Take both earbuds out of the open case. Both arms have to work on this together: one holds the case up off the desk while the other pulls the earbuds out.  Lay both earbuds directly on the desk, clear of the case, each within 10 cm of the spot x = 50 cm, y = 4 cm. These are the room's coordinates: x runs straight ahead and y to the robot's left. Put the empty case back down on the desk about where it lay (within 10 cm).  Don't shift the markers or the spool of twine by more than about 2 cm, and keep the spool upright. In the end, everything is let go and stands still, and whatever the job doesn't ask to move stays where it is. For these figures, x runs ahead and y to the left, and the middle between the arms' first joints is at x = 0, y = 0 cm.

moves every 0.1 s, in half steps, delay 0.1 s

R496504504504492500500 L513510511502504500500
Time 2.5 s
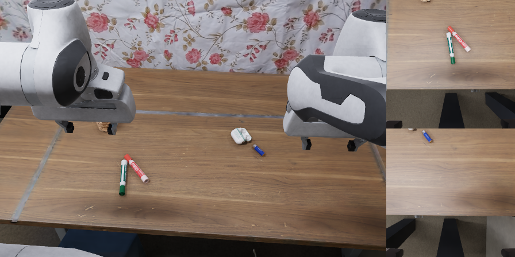C543 R573636378501600500600499494078e566553263 L449634388501600505600499494078e441552271

R492508510508484500500 L525518523504510500500
R489514515512478501500 L540532536506516500500
R487516515512474501500 L546536542506518498500
R492512510508482502500 L531524529504510498500
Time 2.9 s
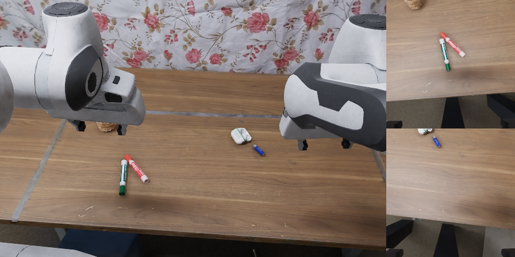C543 R570638381500600508599499510078e567553263 L456640394502600509599500483078e440550276

R492512510508482502500 L531522529504510498500
R491512516510476502500 L538524536508516500500
R491514512510480502500 L540530534506514498500
R489514513508480504500 L538532536504512498500
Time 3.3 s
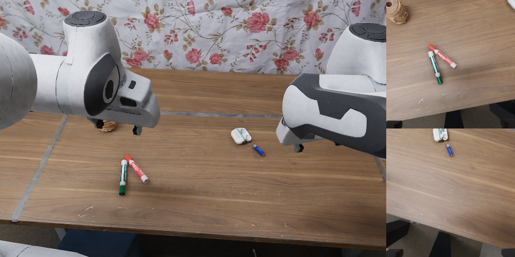C543 R568641384498599514597499524078e570552263 L463645401504599512597500474078e441548286

R489512515510476506500 L538526538506516498500
R491512514508480506500 L538526534506514498500
R491516514508480504500 L538532534506512498500
R487514517510476506500 L538530538506516498500
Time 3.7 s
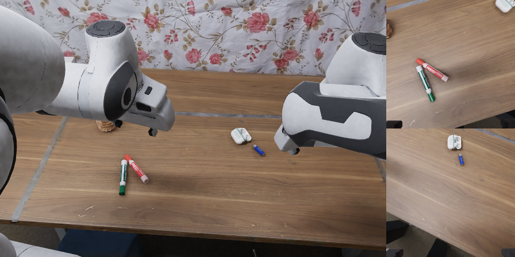C543 R566643387493598520592499540078e574552265 L470651408506598517593500464078e443546298

R487512513508482506500 L538526532504514498500
R491514512508480506500 L540530536504514496500
R489512515510474508500 L540528538508516496500
R489514515508480508500 L538528532506512496500
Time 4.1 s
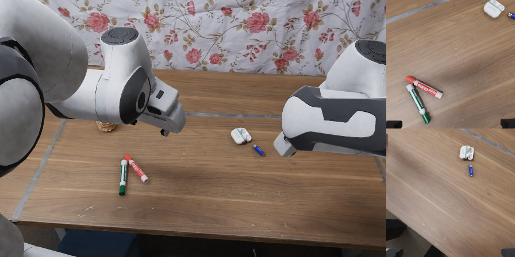C543 R564645389485596525583499555078e577551268 L478656415511597520589500453078e446546309

R489514513506482508500 L538530534504512498500
R487512517508476508500 L540528538506516496500
R489512515508480508500 L538526534504514496500
R491514514506480508500 L538532534504514496500
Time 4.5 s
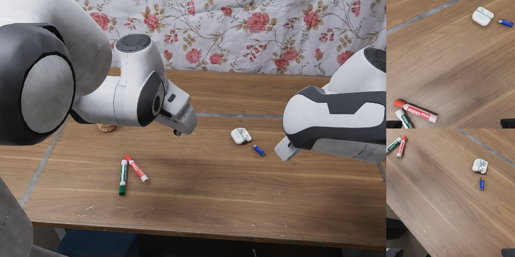C543 R561648392476593528575499567078e583550273 L486663422515596522583500445078e450548321

R487512515506476510500 L540528538506516496500
R491512514506480510500 L538526534504514496500
R491512516506480508500 L540532534504514496500
R487514515506476510500 L542528538506516496500
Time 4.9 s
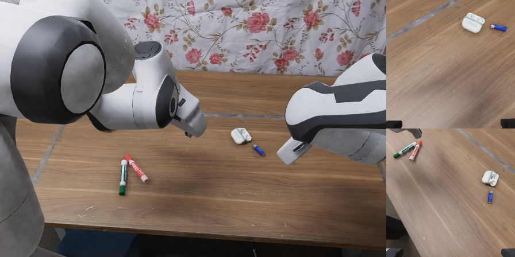C543 R559650394467590528563499578078e588550279 L494668429519595523577500436078e455551331

R489510515504480510500 L538528532504512496500
R493512516504480508500 L536532534504512496500
R487512517506476510500 L540528540506516494500
R489512515504480510500 L538526534504514494500
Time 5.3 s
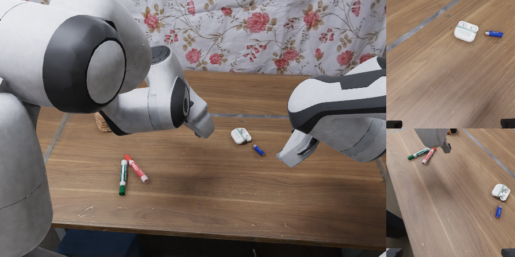C543 R556652397456587525548499587078e593550285 L502674436525594524569500428078e458556341

R491514514504480510500 L538532534504514494500
R489512515504476510500 L540530538504516494500
R491512514502480510500 L538526534504512494500
R493512516502480510500 L538532534504514496500
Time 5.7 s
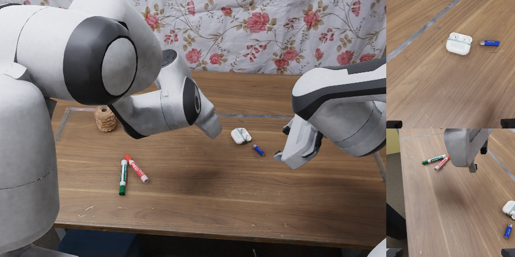C543 R554655400447583520535499594078e597551292 L510680443531592524561500421078e459563351

R487512515503476512500 L542530536504518494500
R491512514500480510500e496498540 L538526534502512494500
R491512516500480510500e488496543 L536530536502512494500
R487512517503476512500 L540528534504516494500
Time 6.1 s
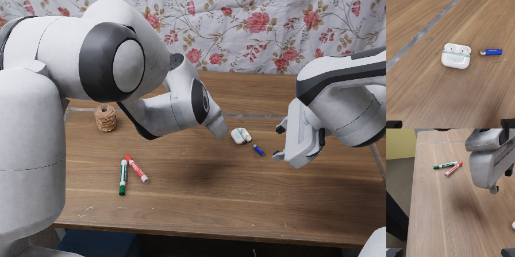C543 R552657402439578512519500598078e598551300 L517686449536590523553500415078e460571360

R491512516502480510500 L540526534504514494500
R495510514500484508500 L530528531502512494500
R492508510500484508500 L527518523502512496500
R494508510500486508500 L527516523502510496500
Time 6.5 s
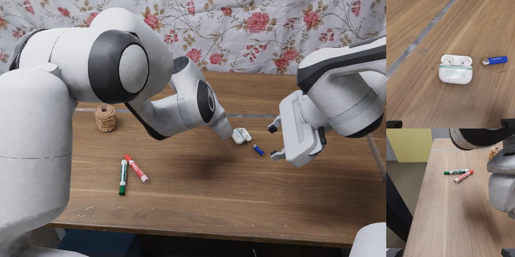C543 R549659404432573504505500600078e596551307 L524691455542588521544500410078e460578366

R496506510500488504500 L521516521500506496500
R496506506498492502500 L515512513500504498500
R498504506498494502500 L512508509500506498500
R498502504500494504500 L510508508
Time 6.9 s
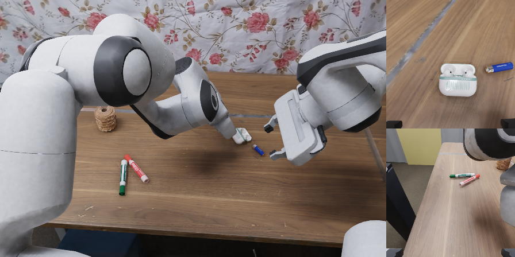C543 R548660406430572499498500600078e596552312 L527693458544588519540500408078e461582369

R498502504500494504500 L512510509500504498500
R498502504500494504500 L510510510502504498500
R496504506500492504500 L512508509500504498500
R498504506500494502500 L510508510500504498500
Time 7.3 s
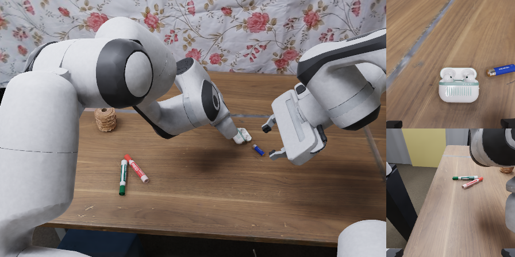C543 R548661406429570495494500600078e596553314 L530695460545587519538500407078e461585371

R500502504 L506506508
L504504502
hold
hold
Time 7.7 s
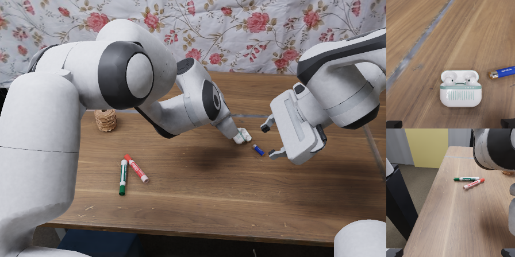C543 R548661407428570495492500600078e597553315 L530695461546587518537500407078e462587372

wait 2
R500500500500498500460 L516514501
R500500500500498500460 L532526500500502500500
R500500500500500502460 L542538504
R500500500500500500482 L534536506
L524528507500502500500
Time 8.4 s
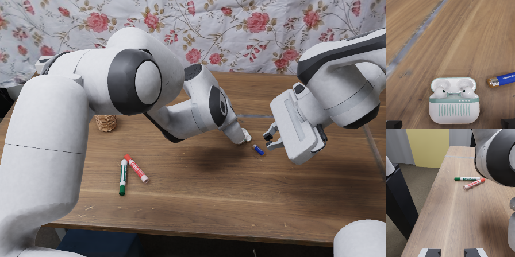C543 R548661407428569494492500600019e597553315 L537702461546587518536500407078e464592374

L518520505
L512514503
L510514502
L506514504
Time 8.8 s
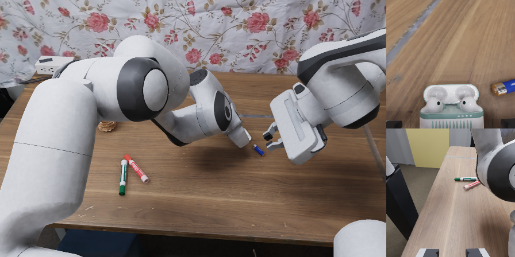C543 R548661407428570494492500600021e597553315 L540705461547587517535499406078e467596375

L506516504
L506514504
L506514504
L506514504
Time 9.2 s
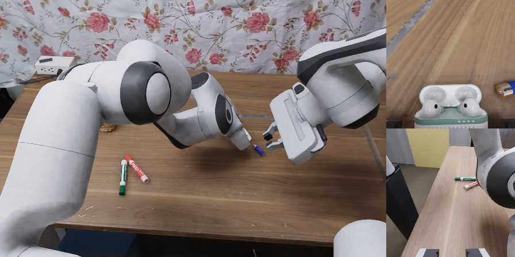C543 R548661407429570494492500600021e597553315 L541708461547587517535499406078e467598376

L504510502
L504504502
hold
hold
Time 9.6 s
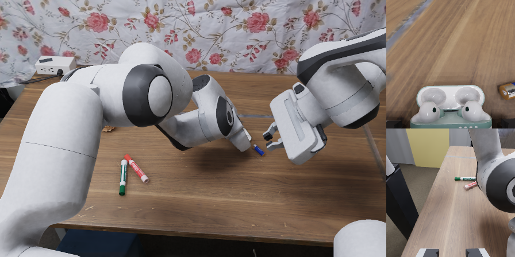C543 R548661407429570494492500600021e597553315 L542710462547587517535499406078e468600376

hold
hold
hold
L500500500500500500474
L498500500500500500474
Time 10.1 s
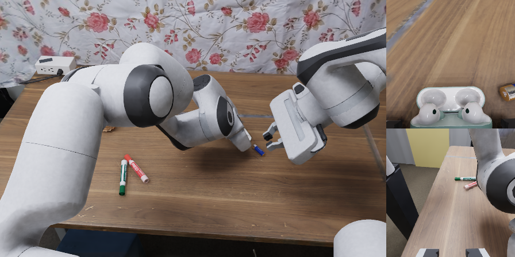C543 R548661407429570494492500600021e597553315 L542710462547587517535500406063e468600376

L500500500500500500489
L500500500500500500492
L500500500500500500492
L500500500500500500492
L492480494
L485458487
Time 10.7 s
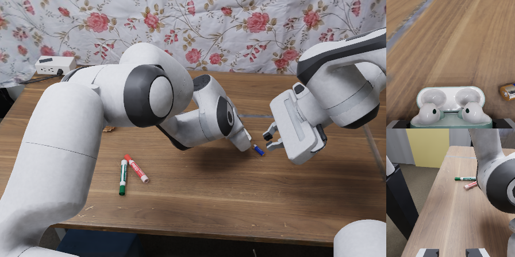C543 R548661407429570494492500600021e597553316 L541709462547587517535500406061e467597375

R488506505 L471442475500502498490
R475512511 L462444466502504496490
R469516514 L462458468502504496490
R459520518 L458472462502506492490
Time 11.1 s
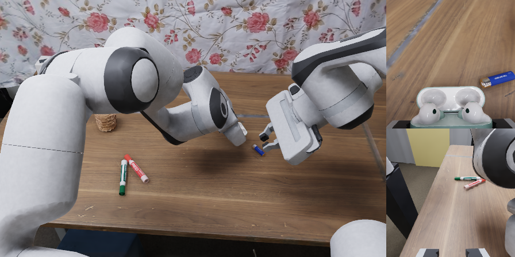C543 R543663408429570494491500600021e597554319 L534698457548586517533500406061e459588373

R453524520 L456480456504510490490
R449526523 L448486456503508488490
R449526523 L446490455503508488490
R449528525 L452490454503512488490
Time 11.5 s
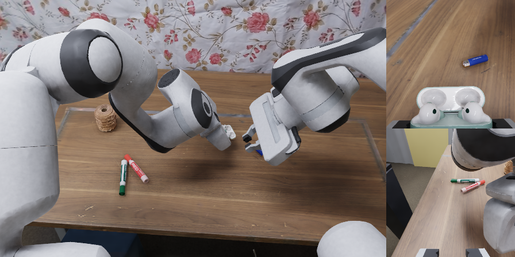C543 R534668411429570494492500600021e599559327 L525695448556582515527499404061e445583372

R447528525e519536553 L452492454503510488490
R447530523e513538553 L450494456503510488490
R449530523 L452492454505510486490
R451530522 L452494454503510488490
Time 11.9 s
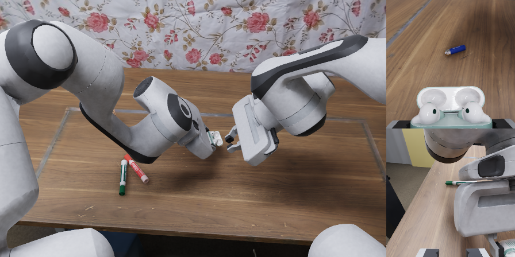C543 R523673416428570494492500600021e600565337 L514694439563577512519499402061e428583370

R451528522 L452492460503510488490
R459524520 L460494466502508490490
R465522516 L468494469502506490490
R473518513 L475496473502506494490
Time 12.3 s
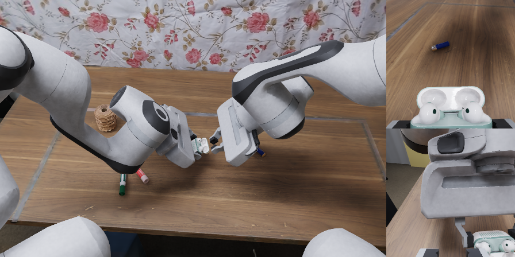C543 R513678419428570494492500600021e598569345 L505693432569572509513499401061e414584366

R482512509 L485494483502504496490
R484512509 L487494487502504496490e463514488
R484512507 L489496487e461518490
R484512507 L485498487500502496490
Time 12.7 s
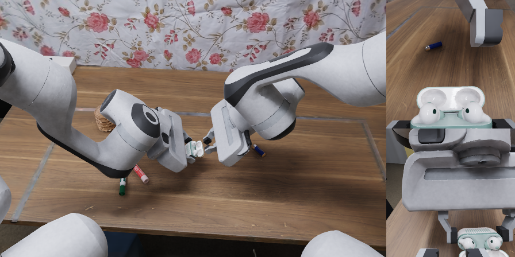C543 R510680421428570494492500600021e597572348 L502693429571570507510500401061e407586363

R488510505e503516514 L487498489500502496490
R490510506e505516514 L494494490
R488510507 L492496490502502496490
R486508505 L487496489
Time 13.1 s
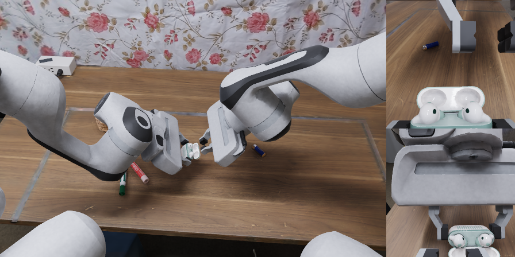C543 R508681422428569494492500600021e597574350 L500693427573568506509500400061e402587362

R490506502 L494496492
R496506502
R502506502 L504498500
R500504500
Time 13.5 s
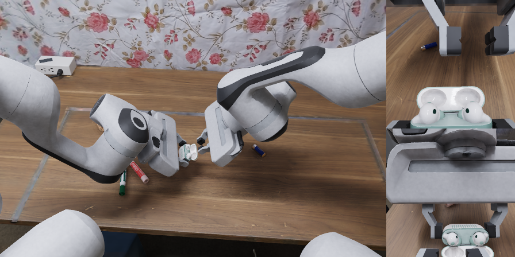C543 R507681422429570494492500600021e597575351 L499692426574568506508500400061e401588360

R498504500
R498504500
hold
hold
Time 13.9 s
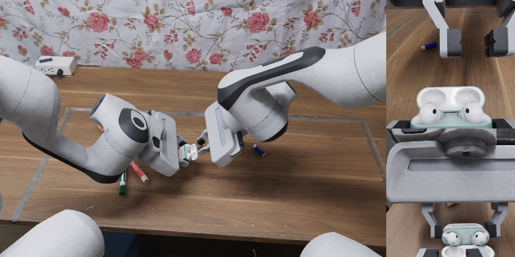C543 R507682422428570494492500600021e596575352 L499692426573568506509500400061e401588361

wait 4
R486512499
R476524499500498500500
R472528501
R484518503502498500500
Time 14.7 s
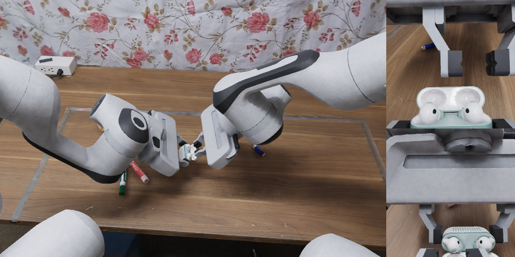C543 R502686422429570493491500600021e595577354 L499692426573568506509500400061e401588361

R492510502
R492510500
R488514501
R488512501
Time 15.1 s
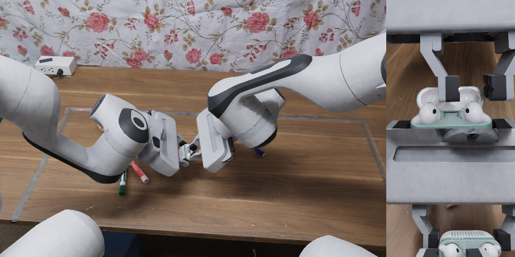C543 R500688422429570493490500600021e594580357 L499692426573568506509500400061e401588361

R492510500
R492510500
R494508500
R496504500e506512506
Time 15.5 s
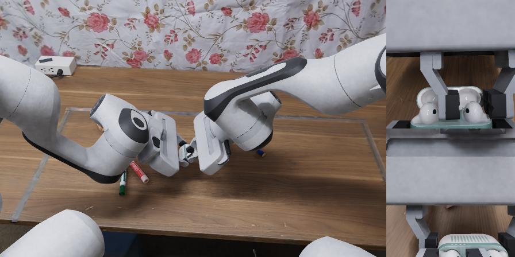C543 R499690422429570493490500600021e594582358 L498693426573568507509500400061e401588361

Re508510504 L504498500
L504498500
L504498498
L504498500
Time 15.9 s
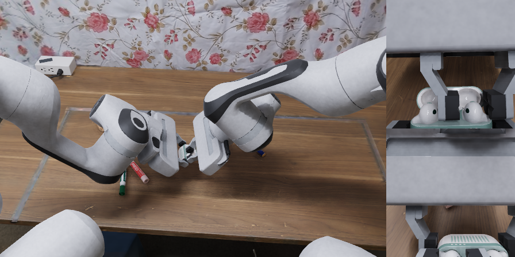C543 R499690422429570493490500599021e594582359 L498693426573568507509500400061e401588361

L504498500
L502498500
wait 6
R498502498500500500491
R498502498500500500491
R498502498500500500489
R498502498500500500493
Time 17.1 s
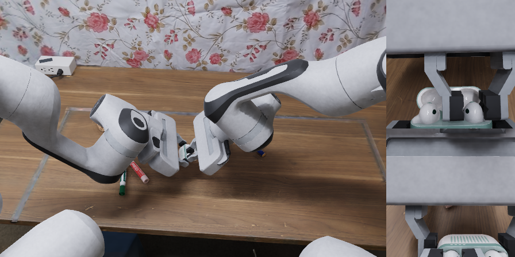C543 R499690422429570493490500600014e594582359 L499692426573568506508500400061e401588361

R496502500500500500494
R506494500500500500494
R514486501
R522478503
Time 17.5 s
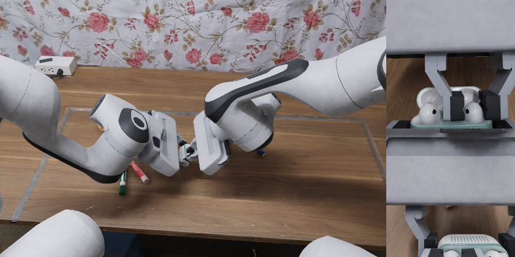C543 R500689422429570493490500599014e595582358 L500692426574567506508500400061e401588361

R524476503 L494506498
R534464504 L488512499
R548448508 L486514499
R570452507 L480518501
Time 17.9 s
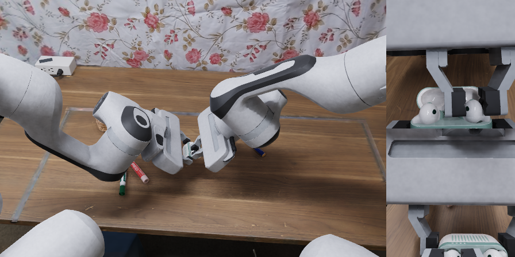C543 R504685422429570492489500599013e598578354 L503689426575566506508500400061e401588361

R584466502 L470526499
R565496485
R527532489e532522502 L504496504
R502554494e523542525 L498504502
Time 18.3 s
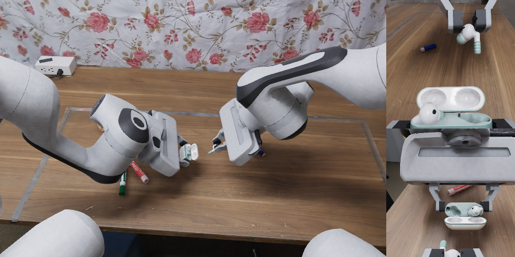C543 R519682422429570493490500599013e603576349 L499692425574567506508500400061e400588360

R494570494 L496504502
R496568498
R494552500
R490546500
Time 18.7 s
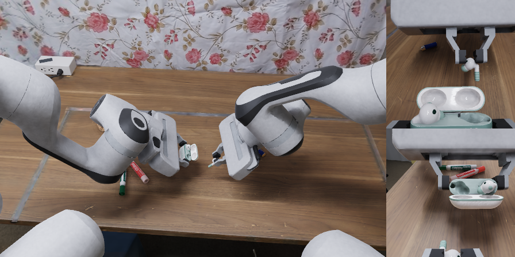C543 R517696421429570493490500599013e606584354 L499692426573568506509500400061e401588361

R492540500
R498524502
R498518500
R496518500
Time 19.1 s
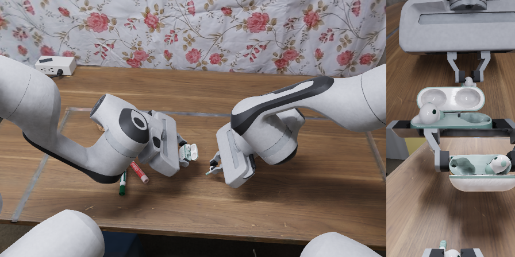C543 R516702421429570493490500599013e605589358 L499692426573568506509500400061e401588361

R496520500
R498516500
R498512500
R498512500
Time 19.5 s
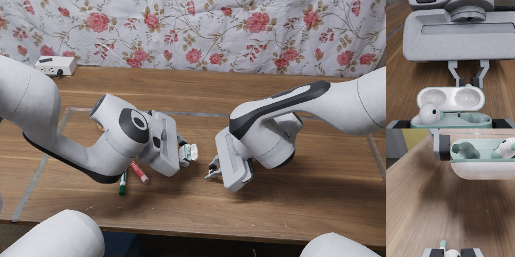C543 R515706420429570493490500599013e605592360 L499692426573568506509500400061e401588361

R496514500
R498510502
hold
hold
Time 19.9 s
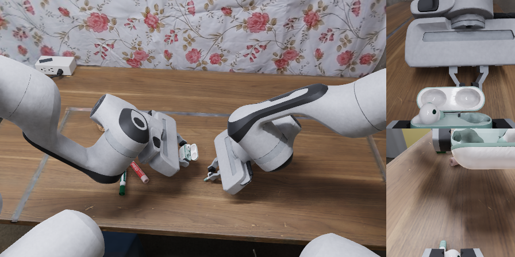C543 R515708420429570493490500600013e605593361 L499692426573568506509500400061e401588361

hold
hold
R500498498500500500514
R500498498500500500510
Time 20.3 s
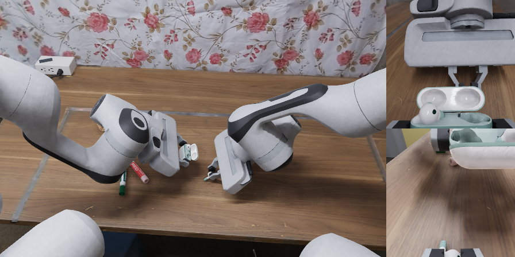C543 R515708420429570493490500599015e605593361 L499692426573568506509500400061e401588361

R500498500500500500507
hold
hold
hold
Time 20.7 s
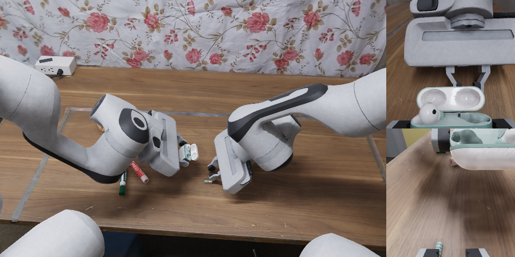C543 R515708420429570493490500599021e605593360 L499692426573568506509500400061e401588361

hold
R508478502
R518458505
R511428517
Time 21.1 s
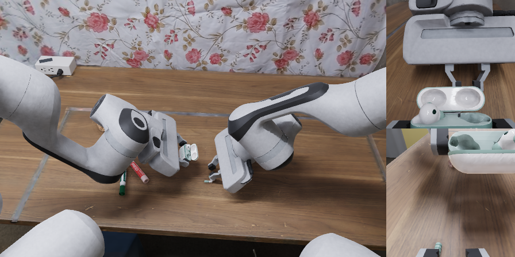C543 R516704421429570493490500600021e604590359 L499692426573568506509500400061e401588361

R495414526
R478410535
R476412537
R459448528
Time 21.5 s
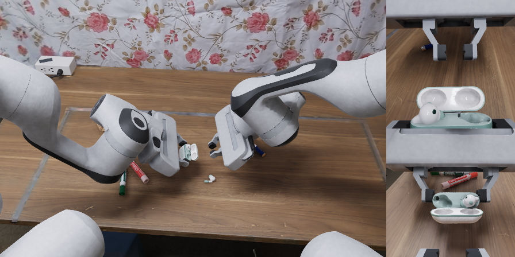C543 R514685428429570493490499600021e602582355 L499692426573568506509500400061e401588361

R445480517e481510519
R444502507e485520525
R464516508
R482522505
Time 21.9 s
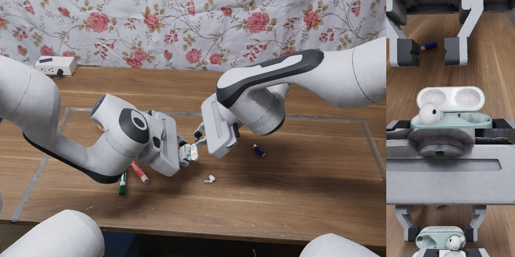C543 R504682430428570493490500600021e598582357 L499692426573568506509500400061e401588361

R482528501
R480524501
R486516503
R490512502
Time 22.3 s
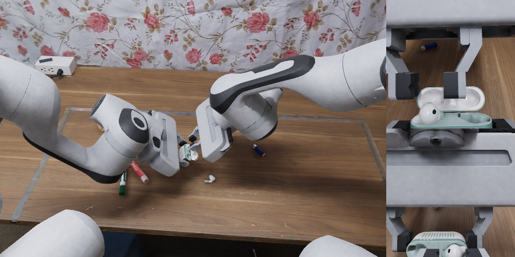C543 R500687430429570493490500600021e596585360 L499692426573568506509500400061e401588361

R492514502
R490514502
R490516502
R490514502e504520510
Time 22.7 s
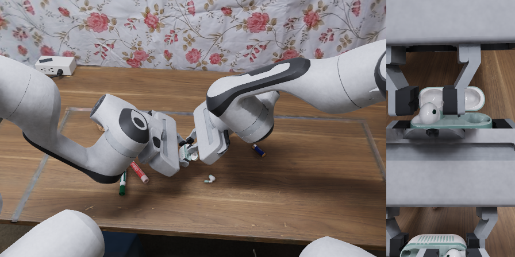C543 R498689430428569493490500599021e596587361 L499692426573568506509500400061e401588361

R496510502e508516506
R500504502
L504496500
hold
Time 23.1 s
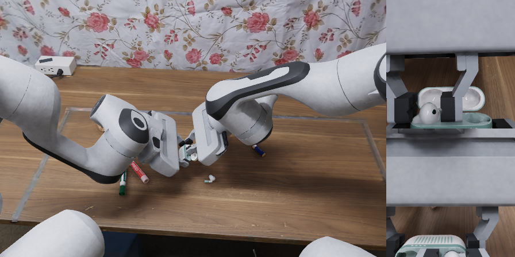C543 R498690430429570493490500600021e596588362 L499692426573568506508500400061e401588361

R498502498
R498502498
R498502498
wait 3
R498502500500500500491
R498502500500500500491
R498502500500500500487
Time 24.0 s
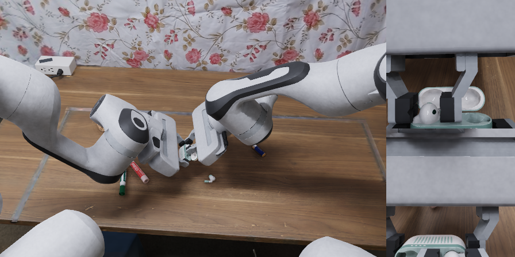C543 R498690430429570493490500599014e596588362 L498693426573568507509500400061e401588361

R500502500500500500490 L504498498
R500502500500500500494 L502498498
R500502500500500500494 L502498498
R508494500500500500494
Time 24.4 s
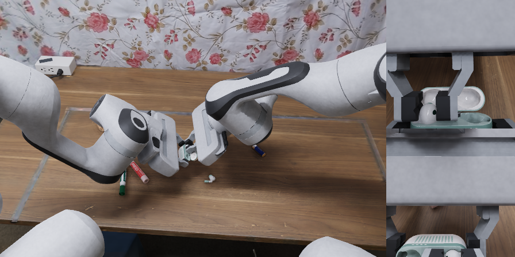C543 R498690430429570493490500600013e596588362 L498693426573568507509500400061e401588361

R516486501
R524478503
R526476503 L496504500
R536462506 L490510500
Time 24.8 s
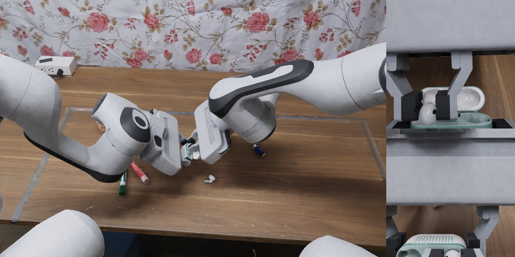C543 R500688430429570492490500599013e598586359 L501691426574567506508500400061e401588361

R550448508 L486512501
R571452517 L480516501
R583466524 L474524499
R567492517
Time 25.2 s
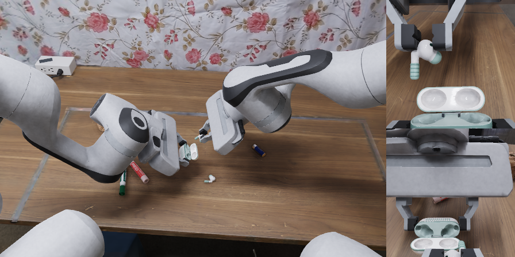C543 R513680433429570493490500600013e602583355 L498692425574567506509500400061e401587360

R531528511e526530507 L504500502
R508554506e517544521 L498504502
R498572504 L496504502
R500566508
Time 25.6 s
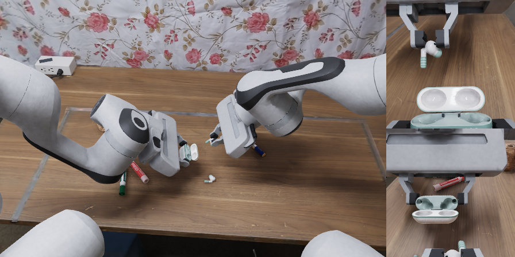C543 R516691433428569492490500599013e606588356 L499692426573568507509500400061e401588361

R498548508
R496540504
R498538504
R502522506
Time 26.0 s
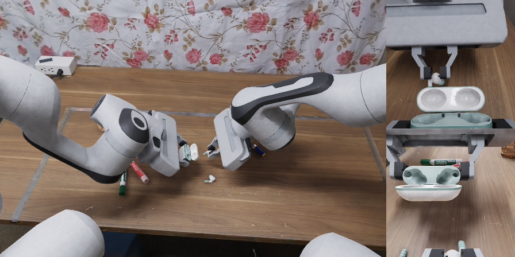C543 R514701433429570492490500599013e605595361 L499692426574567506509500400061e401588361

R502516506
R502514506
R500516506
R502514506
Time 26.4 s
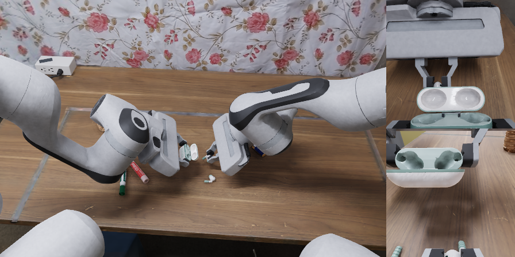C543 R514705433429570492490500599013e605598363 L499692426573568506509500400061e401588361

R502510506
R504512506
R502512506
R504508506
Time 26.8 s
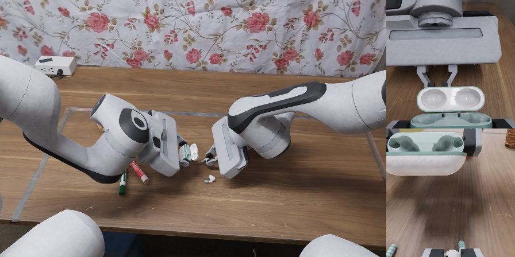C543 R513708433429570492490500599013e604600364 L499692426573568506509500400061e401588361

R504500506
R504496506
R504496506
R504496506
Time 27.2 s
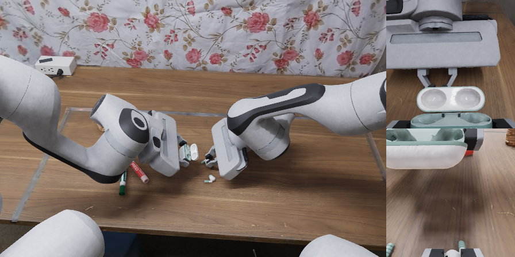C543 R513708433429570493490500599013e604601364 L499692426573568506509500400061e401588361

R504498502
hold
hold
hold
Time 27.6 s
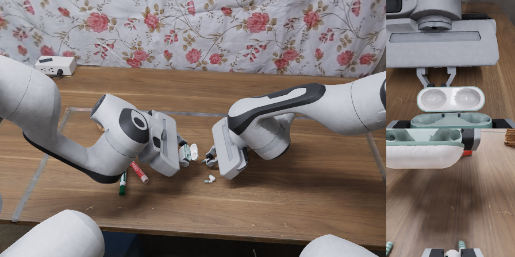C543 R514708433429570493490500600013e604601364 L499692426573568506509500400061e401588361

hold
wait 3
R500500500500500500514
R500500500500500500510
R500500502500500500508
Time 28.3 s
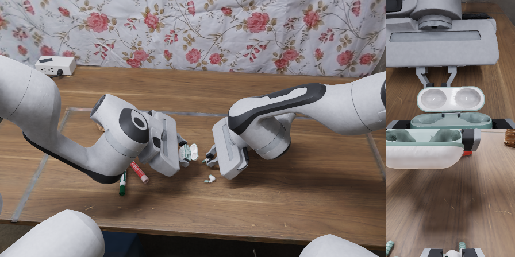C543 R514708433429570493490500599026e605601364 L499692426573568506509500400061e401588361

hold
hold
hold
hold
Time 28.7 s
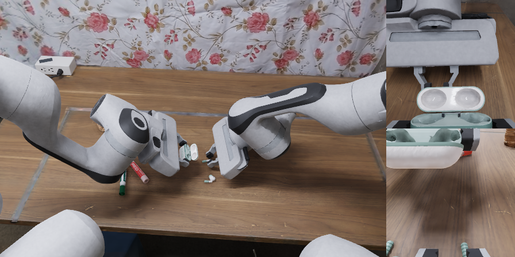C543 R514708433429570493490500599022e605600363 L499692426573568506509500400061e401588361

R512480501
R526460501
R537442488 L512500509498498502490
R541442476 L525502521498496506490
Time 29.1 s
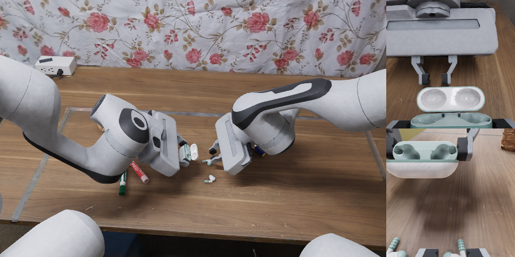C543 R519701433429570493490500599022e607596360 L499692426573568506509500400061e403588362

R533450472 L531502527500496508490
R532456466 L540504532500492510490e553494527
R532456458 L542506538498490510490
R534458452 L546508542499490512490
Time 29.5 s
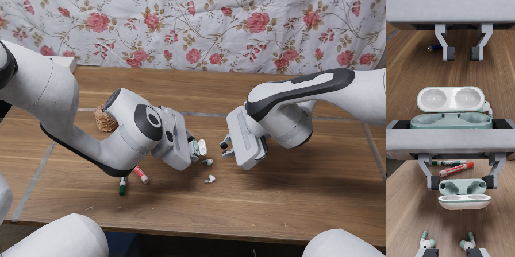C543 R526691427429570493490500599022e612586351 L507693433569572510514500401061e413586366

R534456452 L550504544497490512490
R532458452e529468441 L550504544497488512490
R530458454e527470441 L546506544499490512490
R534458454 L548508544499490512490
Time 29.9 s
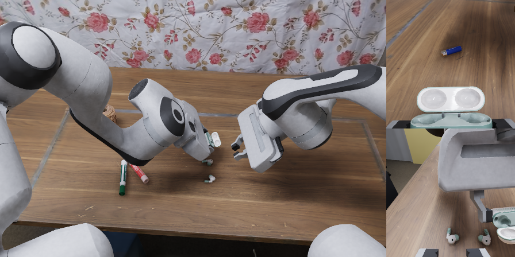C543 R532682417428570493490500599022e617578339 L518694442561578513521500402061e430584371

R534458452 L550508544497488512490
R530458454 L548508544497488512490
R524466463 L548512544497490512490
R521472471 L546516544497490512490
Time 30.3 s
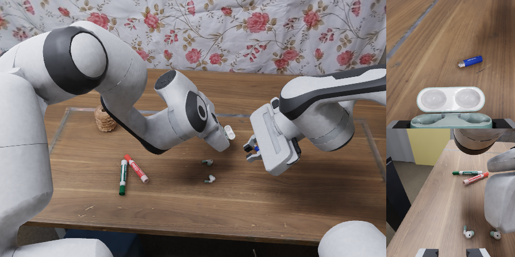C543 R539674409429570493490500599022e620572327 L529695450554583516529500404061e447585373

R517478475 L544518542496490510490
R509488486 L538532534496494508490
R502496496 L525542527496496504490
R496500502 L517540525
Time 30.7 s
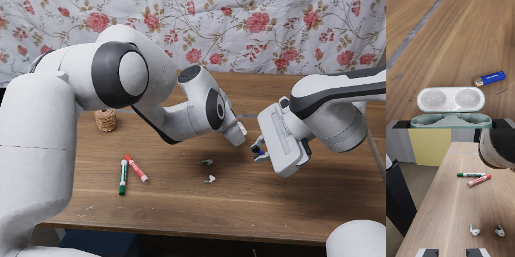C543 R541671405429570493490500599022e621570321 L537700457548586517533499406061e460590374

L517528521500498502490
L513516511
L508516508
L502520506
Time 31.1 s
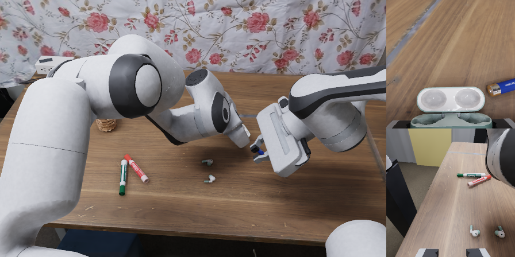C543 R541671406429570493490500599022e621570321 L540704460547586517534500406061e464596376

L502522506
L504518504
L504514504
L502516506
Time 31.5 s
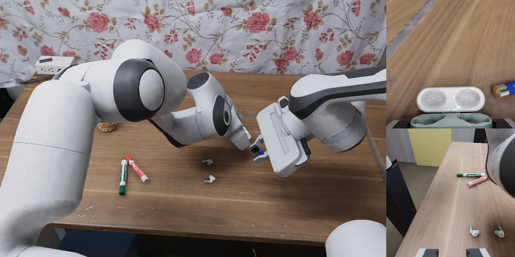C543 R541671406429570493490500599022e621570321 L541707461547586517534500406061e465599377

L502516506
L502512504
L500504502
hold
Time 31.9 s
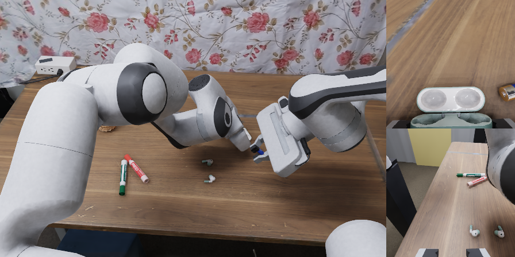C543 R541671406429570493490500599022e621570321 L542709462547586517534500406061e465601377

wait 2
L498504498
hold
L500502500500498502518
L500500500500498500518
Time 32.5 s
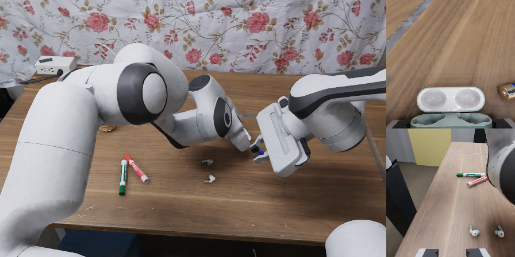C543 R541671406429570493490500599022e621570321 L542710462547587517535500406064e466601377

L500500500500500500514
hold
hold
hold
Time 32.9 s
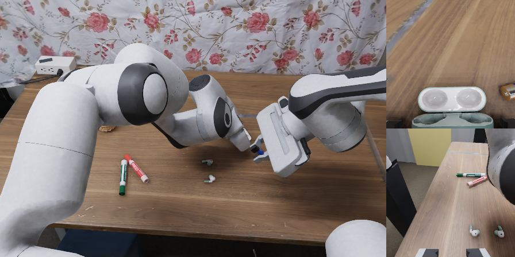C543 R541671406429570493490500599022e621570321 L541710462547587517535500406077e465600377

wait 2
L492478496
L486454495
L473422489
L467410486
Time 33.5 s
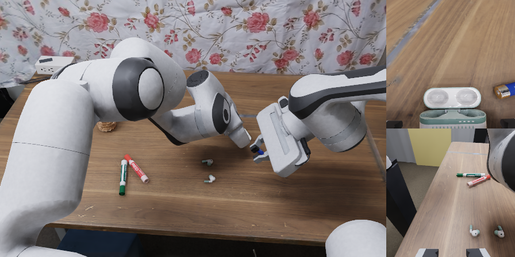C543 R541671406429570493490500599022e621570321 L539701461547587517535500406077e463594375

L471424485
L479442489
L492476494
L498494496
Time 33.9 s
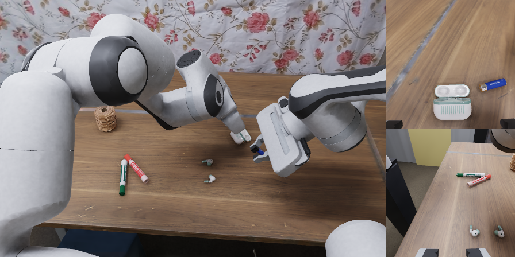C543 R541671406429570493490500599022e621570321 L535688459547587517534500406077e459584371

hold
hold
hold
hold
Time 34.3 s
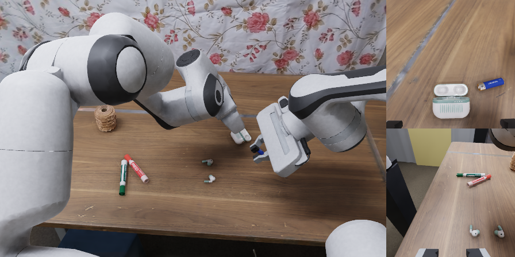C543 R541671406429570493490500599022e621570321 L534688459547587517534500406077e459583370

hold
hold
hold
hold
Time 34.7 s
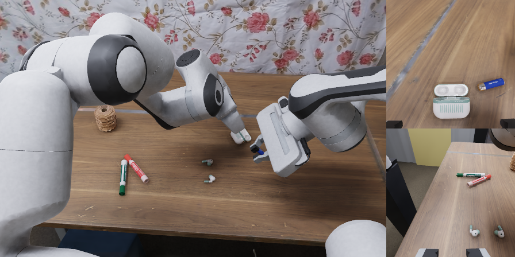C543 R541671406429570493490500599022e621570321 L535688459547587517535500406077e459583370

hold
hold
hold
hold
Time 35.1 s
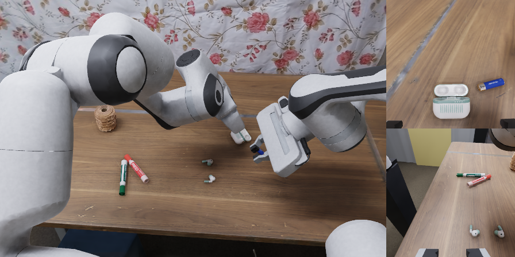C543 R541671406429570493490500599022e621570321 L535688459547587517535500406077e459583370

hold
hold
hold
hold
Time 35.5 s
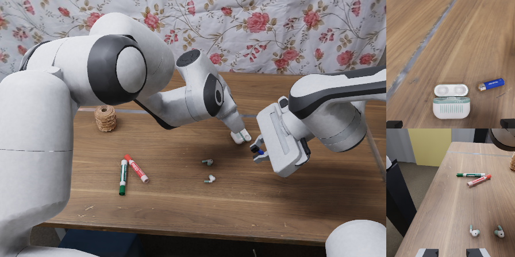C543 R541671406429570493490500599022e621570321 L535688459547587517535500406077e459583370

done
